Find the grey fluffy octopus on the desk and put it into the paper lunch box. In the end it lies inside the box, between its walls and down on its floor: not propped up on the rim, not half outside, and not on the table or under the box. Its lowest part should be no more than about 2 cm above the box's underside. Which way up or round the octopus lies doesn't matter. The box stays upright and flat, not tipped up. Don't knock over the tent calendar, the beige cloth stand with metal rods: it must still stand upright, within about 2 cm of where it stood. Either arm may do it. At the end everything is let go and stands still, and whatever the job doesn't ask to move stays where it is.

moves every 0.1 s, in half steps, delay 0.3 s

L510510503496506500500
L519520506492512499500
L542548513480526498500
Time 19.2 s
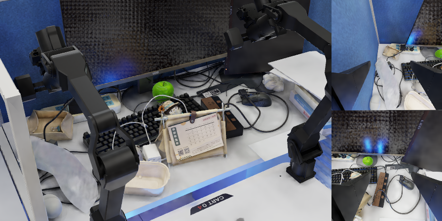C535 R557660574463566566587499550087 L420656499461562568587501549086

L562566517472536499500
L583588523464548498495
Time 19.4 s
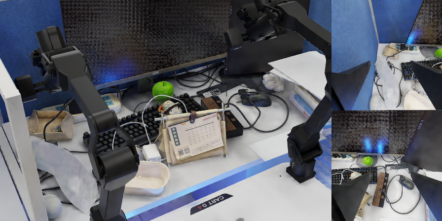C535 R557660574463566566587499550086 L421657499462563568588502547086

L591598524462554498495
L595604525458556499500
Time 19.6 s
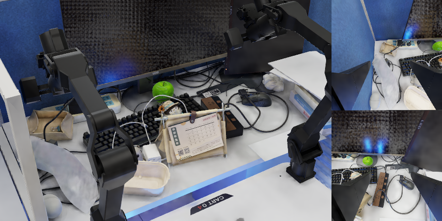C535 R557660574463566566587499550086 L426662500469568566592504538086

L593602526458556499500
L595600525458556499495
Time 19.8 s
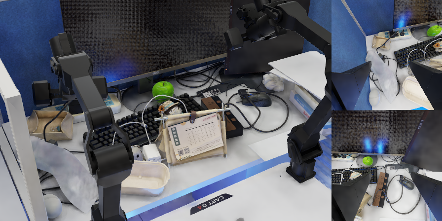C535 R557660574463566566587499550086 L434671502481576562597507521080

L593600524460556499495
L585588521464550498500
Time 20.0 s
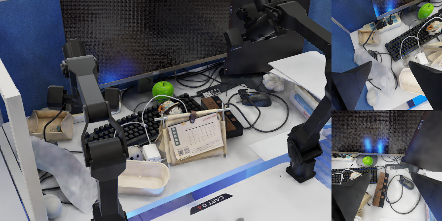C535 R557660574463566566587499550086 L444681505492585552600509501080

L575580520468544498500
L550554514478530499500
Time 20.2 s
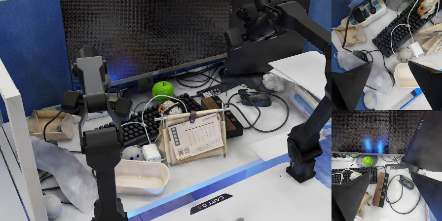C535 R557660574463566566587499550086 L453692507502592540598506480075

L533534508486520500500
L513512505494510501500
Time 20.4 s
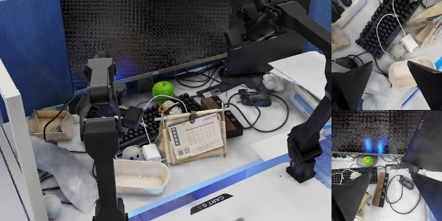C535 R557660574463566566587499550086 L462700509509596527593502463074

L506504501
hold
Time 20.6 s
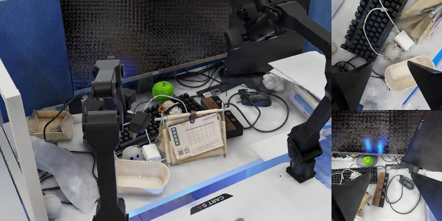C535 R557660574463566566587499550086 L466705510511598519589499455074

hold
hold
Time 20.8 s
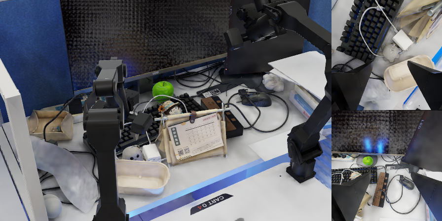C535 R557660574463566566587499550086 L468706510512598517588498452074

L502508504
L505520506
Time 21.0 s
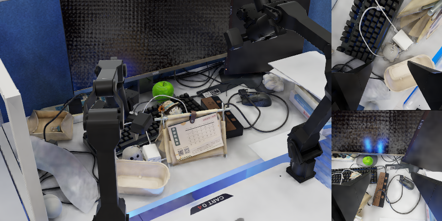C535 R557660574463566566587499550086 L467706510512598517588498452074

L509548507
L515570510
L515578510500498498500
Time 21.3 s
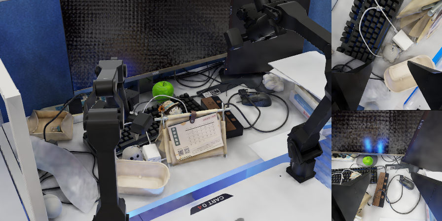C535 R557660574463566566587499550086 L468707510512598517588498452074

L515574512
L511560509
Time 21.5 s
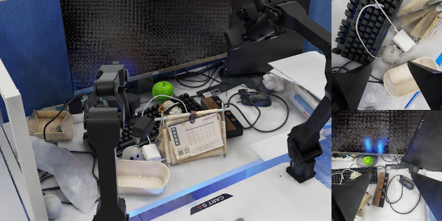C535 R557660574463566566587499550086 L469713511512598517587498452074

L509548507
L502536504
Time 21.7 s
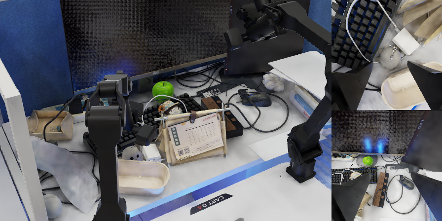C535 R557660574463566566587499550086 L470720512512598517588498452074

L502530504
L500516502500500500495
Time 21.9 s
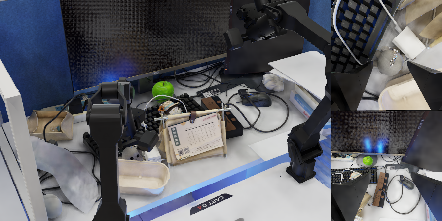C535 R557660574463566566587499550086 L472726513512598517588497452074

L500508500500500500495
L500502500498500500492
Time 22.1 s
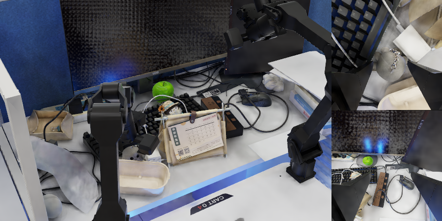C535 R557660574463566566587499550086 L472729514512598517588497452074

L500502500498500500492
L500500498500500502495
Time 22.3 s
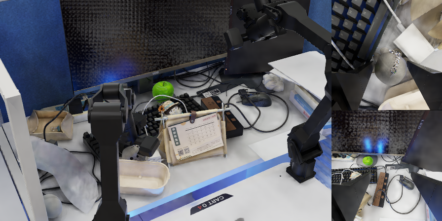C535 R557660574463566566587499550086 L472730514512598518588497452069

L498500500502500502492
L500500500500500500495
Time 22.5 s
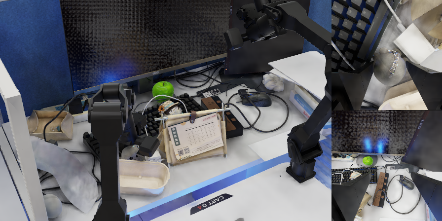C535 R557660574463566566587499550086 L472731514512598517588497452063

L502500500498500500492
L500500500500500500492
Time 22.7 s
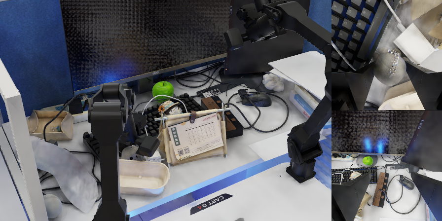C535 R557660574463566566587499550086 L472731514512598517588497452058

L500500500500500500495
L500500498500500500492
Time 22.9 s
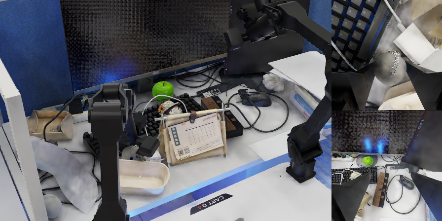C535 R557660574463566566587499550086 L472731514512598517588498452056

L500500500500500500495
L500500500500500500495
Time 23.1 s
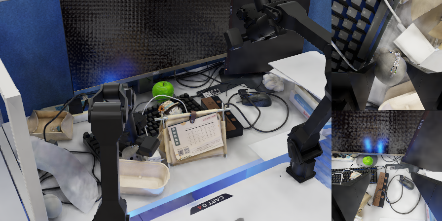C535 R557660574463566566587499550086 L472731514512598517588498452055

L500498500500506500495
L500498502500512500506
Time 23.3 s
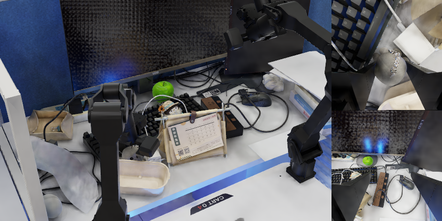C535 R557660574463566566587499550086 L472731514512598517588498452055

L500496502500520500500
L502494502500526500500
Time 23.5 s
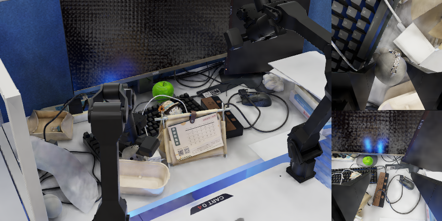C535 R557660574463566566587499550086 L472731514512598517588498452055

L502468500500520500500
L502442500500510500500
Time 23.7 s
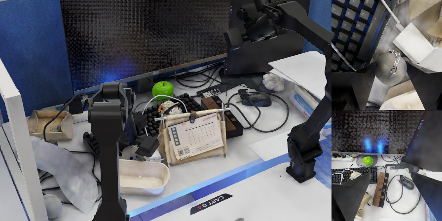C535 R557660574463566566587499550086 L472730514513598517585498448055

L500414502500490500500
L498402500500476500500
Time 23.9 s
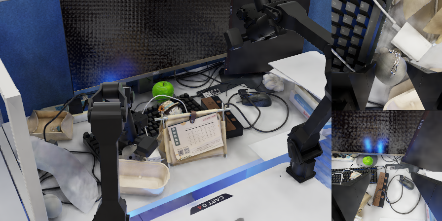C535 R557660574463566566587499550086 L472729514515598515580497441055

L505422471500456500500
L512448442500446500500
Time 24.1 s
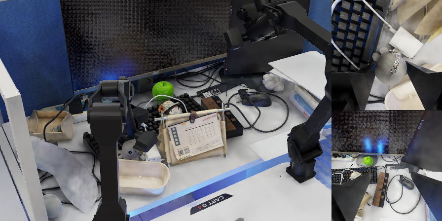C535 R557660574463566566587499550086 L473723514515598515579497439055

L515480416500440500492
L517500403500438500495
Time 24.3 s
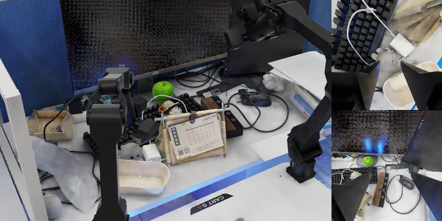C535 R557660574463566566587499550086 L473713514513598516585497448047

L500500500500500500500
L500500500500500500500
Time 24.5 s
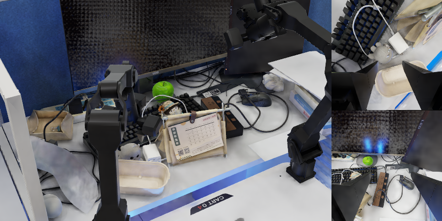C535 R557660574463566566587499550086 L474709507509598519594498466047

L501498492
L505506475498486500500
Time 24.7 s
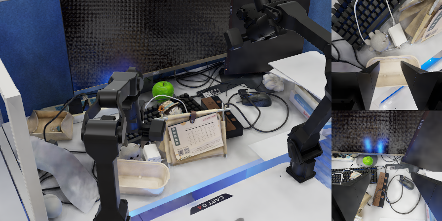C535 R557660574463566566587499550086 L475709500506598519598498482045

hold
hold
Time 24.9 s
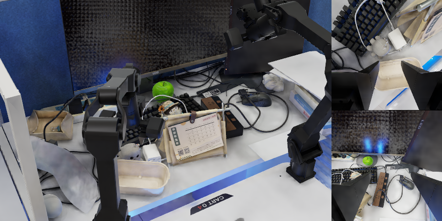C535 R557660574463566566587499550086 L475708501506598520598498478046

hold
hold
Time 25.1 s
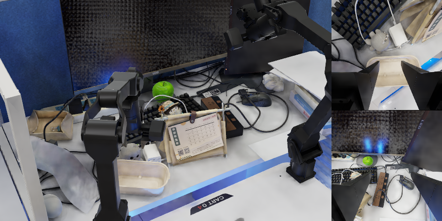C535 R557660574463566566587499550086 L475709500505598520598498482046

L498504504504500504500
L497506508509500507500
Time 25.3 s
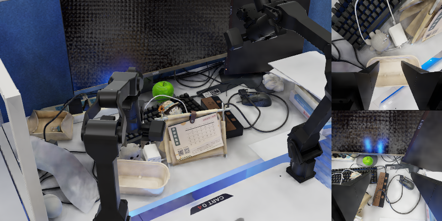C535 R557660574463566566587499550086 L475709500505598520598498482046

L496514517522502516512
L493518525533502520512
L489526529541502528518
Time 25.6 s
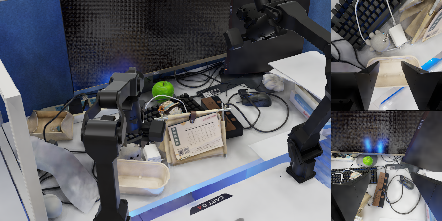C535 R557660574463566566587499550086 L475709500504598522598500481046

L485528532546502533511
L484544540529500523507
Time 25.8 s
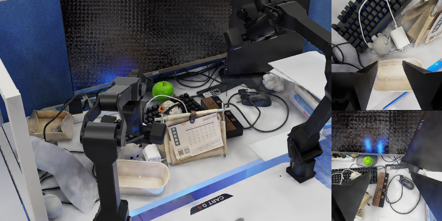C535 R557660574463566566587499550086 L474710502499595530598507481056

L485558544509500507500
L488552540
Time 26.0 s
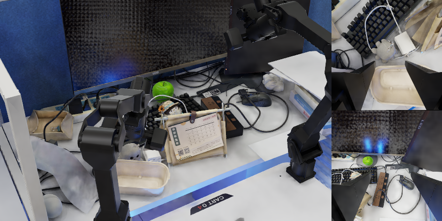C535 R557660574463566566587499550086 L473713505490589544596519482068

L491542527
L494532519
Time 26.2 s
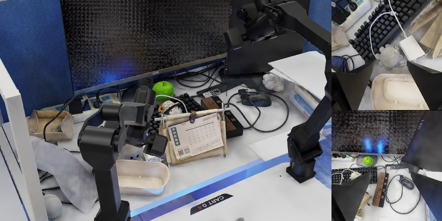C535 R557660574463566566587499550086 L472718510484584552595528484071

L496526515
L497516506500500500495
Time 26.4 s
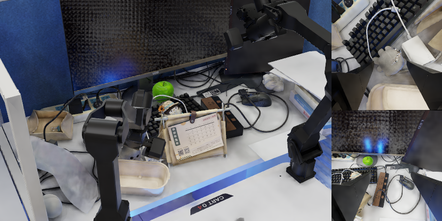C535 R557660574463566566587499550086 L471723513485584552595527484071

L498508502500500502495
L500504498498500500492
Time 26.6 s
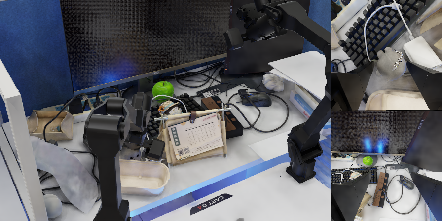C535 R557660574463566566587499550086 L470726515485584552595527484071

L500500500500500500492
L500500500500500500492
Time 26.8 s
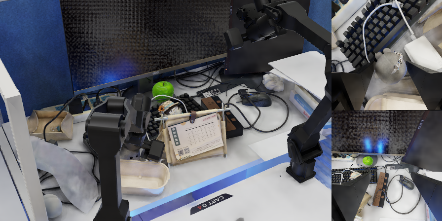C535 R557660574463566566587499550086 L470727516485584552595527484065

L500502500500500500492
L500500500500500500495
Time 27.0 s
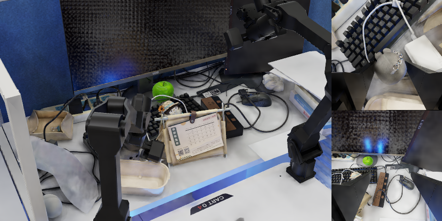C535 R557660574463566566587499550086 L470727516485584552595527484059

L500498500500500500492
L500500500500500500495
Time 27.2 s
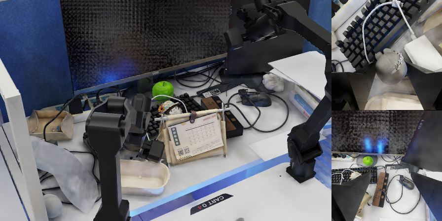C535 R557660574463566566587499550086 L470727516485584552595527484056

L500500500500500500495
L500502498500500500506
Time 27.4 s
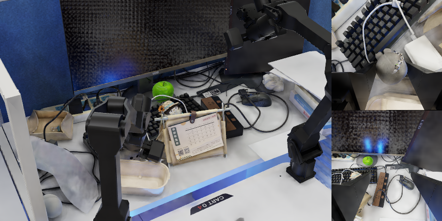C535 R557660574463566566587499550086 L470727516485584552595527484054

hold
hold
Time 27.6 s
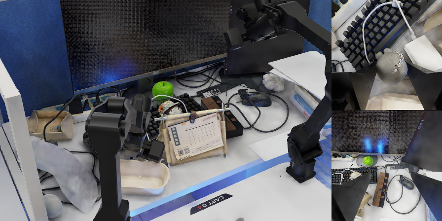C535 R557660574463566566587499550086 L470727516485584552595527484054

hold
hold
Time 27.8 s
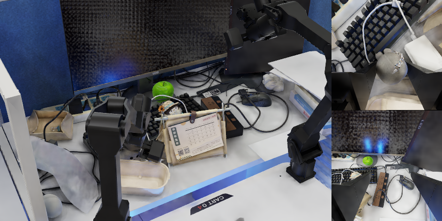C535 R557660574463566566587499550086 L470727516485584552595527484054

L500488500
L500474500
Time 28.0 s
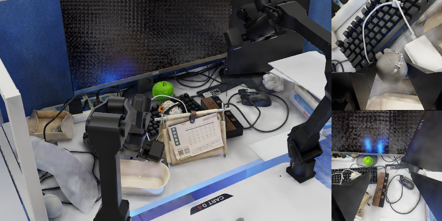C535 R557660574463566566587499550086 L470727516485584552595527484054

L500444500495506493500
L498422500490510487500
L502414480487502477500
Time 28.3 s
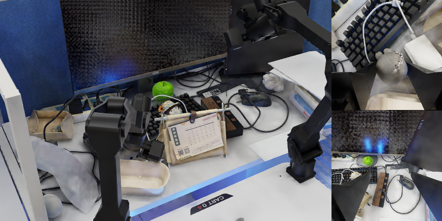C535 R557660574463566566587499550086 L470726515485584552595527484054

L509424457485492474500
L518460430483470472500
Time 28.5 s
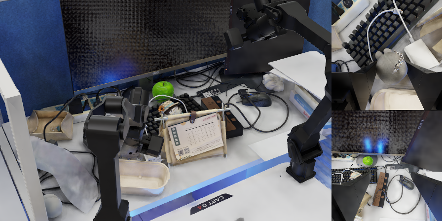C535 R557660574463566566587499550086 L470720515488586550595524482054

L526490410483454474500
L526506407485450476500
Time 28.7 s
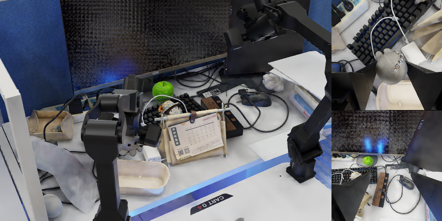C535 R557660574463566566587499550086 L470712513495589545597516480054

L524506411485454478500
L517504438490468483500
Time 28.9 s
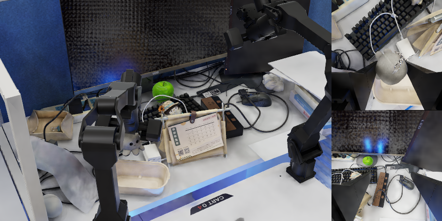C535 R557660574463566566587499550086 L472709505498592539599505491054

L512502460495480489500
L504500483498490496500
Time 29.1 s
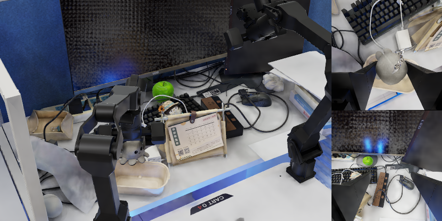C535 R557660574463566566587499550086 L474709495499594534600498509054

L501500494
hold
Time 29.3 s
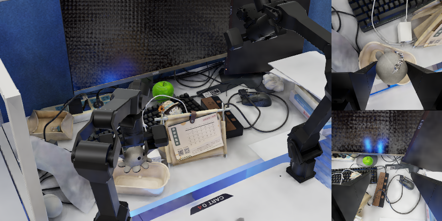C535 R557660574463566566587499550086 L476710490500595531598493520054

hold
hold
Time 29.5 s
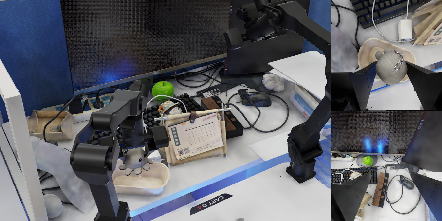C535 R557660574463566566587499550086 L476710488501595530597492522054

hold
hold
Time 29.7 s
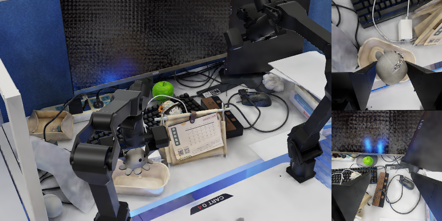C535 R557660574463566566587499550086 L476710488500595530597492523054

hold
L500512502
L500526504
L499550506502500500500
L499570506
L500566504
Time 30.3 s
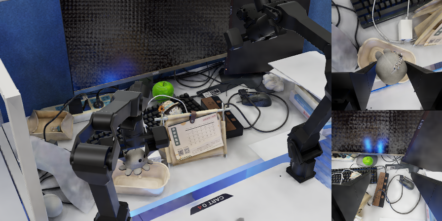C535 R557660574463566566587499550086 L476711488500595530597492523053

L500552502
L500540500
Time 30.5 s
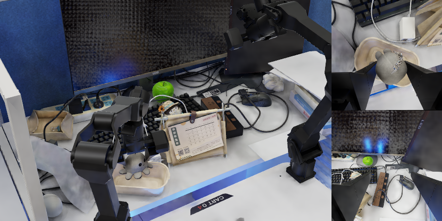C535 R557660574463566566587499550086 L476716489501595531597492523053

L498534500
L500520498
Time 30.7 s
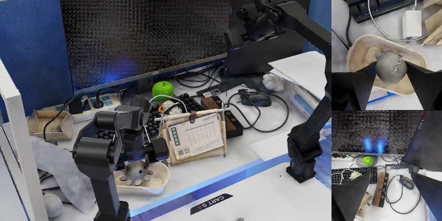C535 R557660574463566565587499550086 L476723489500595531597492523053

L500510498
hold
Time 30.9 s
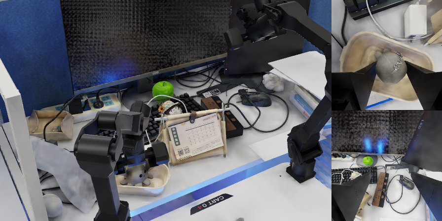C535 R557660574463566565587499550086 L476726490501595531597492523053

hold
hold
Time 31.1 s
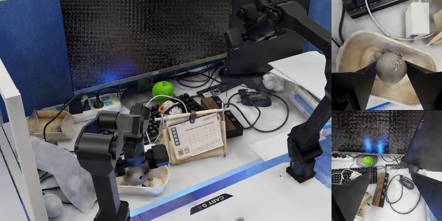C535 R557660574463566565587499550086 L476728490501595531597492523053

L500500498500500500520
L498500498500500500520
L500498500500500500511
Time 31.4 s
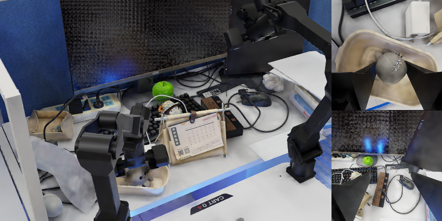C535 R557660574463566565587499550086 L476728490501595531597492523053

L500496500
L498482502
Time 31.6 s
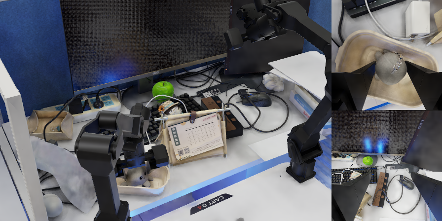C535 R557660574463566565587499550086 L476728490501595531597492523068

L500470502
L500438502502500500505
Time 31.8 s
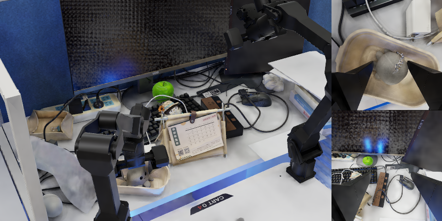C535 R557660574463566565587499550086 L476728489501595531597492523072

L500410500500500500505
L500396502502500500511
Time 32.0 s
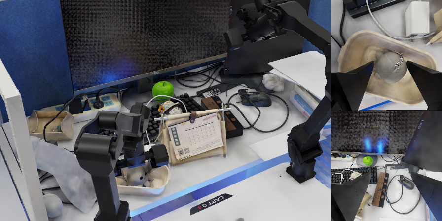C535 R557660574463566565587499550086 L476726489500595531597492523071

L500396502502500500508
L500424502502500500507
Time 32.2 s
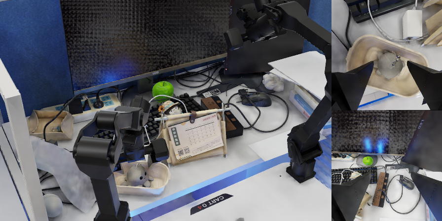C535 R557660574463566565587499550086 L476719490501595531597492523074

L500450500
L500480498
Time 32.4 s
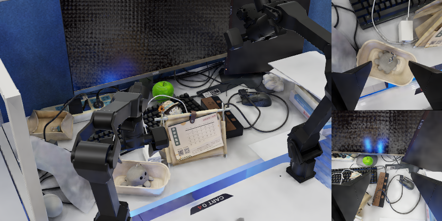C535 R557660574463566565587499550086 L476709490501595531597492523082

L500492500
hold
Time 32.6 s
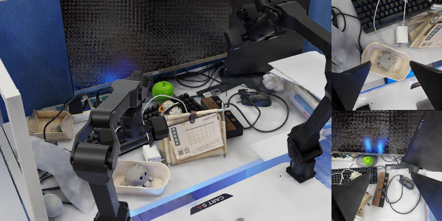C535 R557660574463566565587499550086 L476702490501595531597492523084

hold
hold
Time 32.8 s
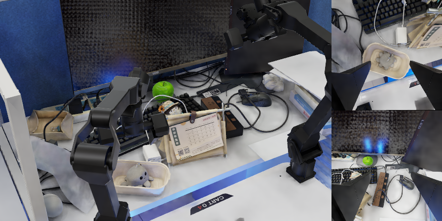C535 R557660574463566565587499550086 L476701490501595531597492523084

hold
hold
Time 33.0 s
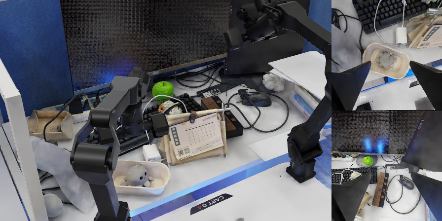C535 R557660574463566565587499550086 L476701490501595531597492523084

hold
hold
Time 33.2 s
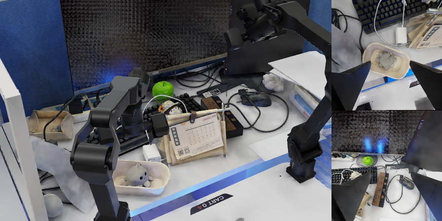C535 R557660574463566565587499550086 L476701490501595531597492523084

hold
hold
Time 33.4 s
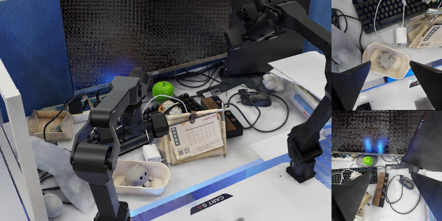C535 R557660574463566565587499550086 L476701490501595531597492523084

hold
hold
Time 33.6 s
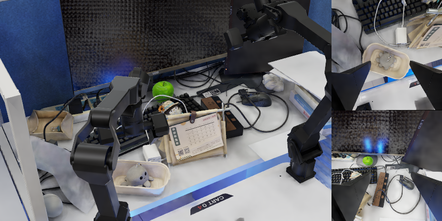C535 R557660574463566565587499550086 L476700490501595531597492523084

hold
hold
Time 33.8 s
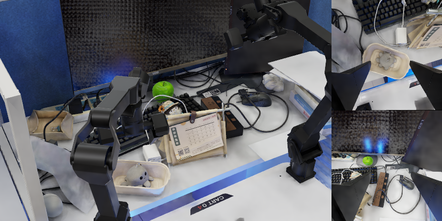C535 R557660574463566565587499550086 L476700490501595531597492523084

done
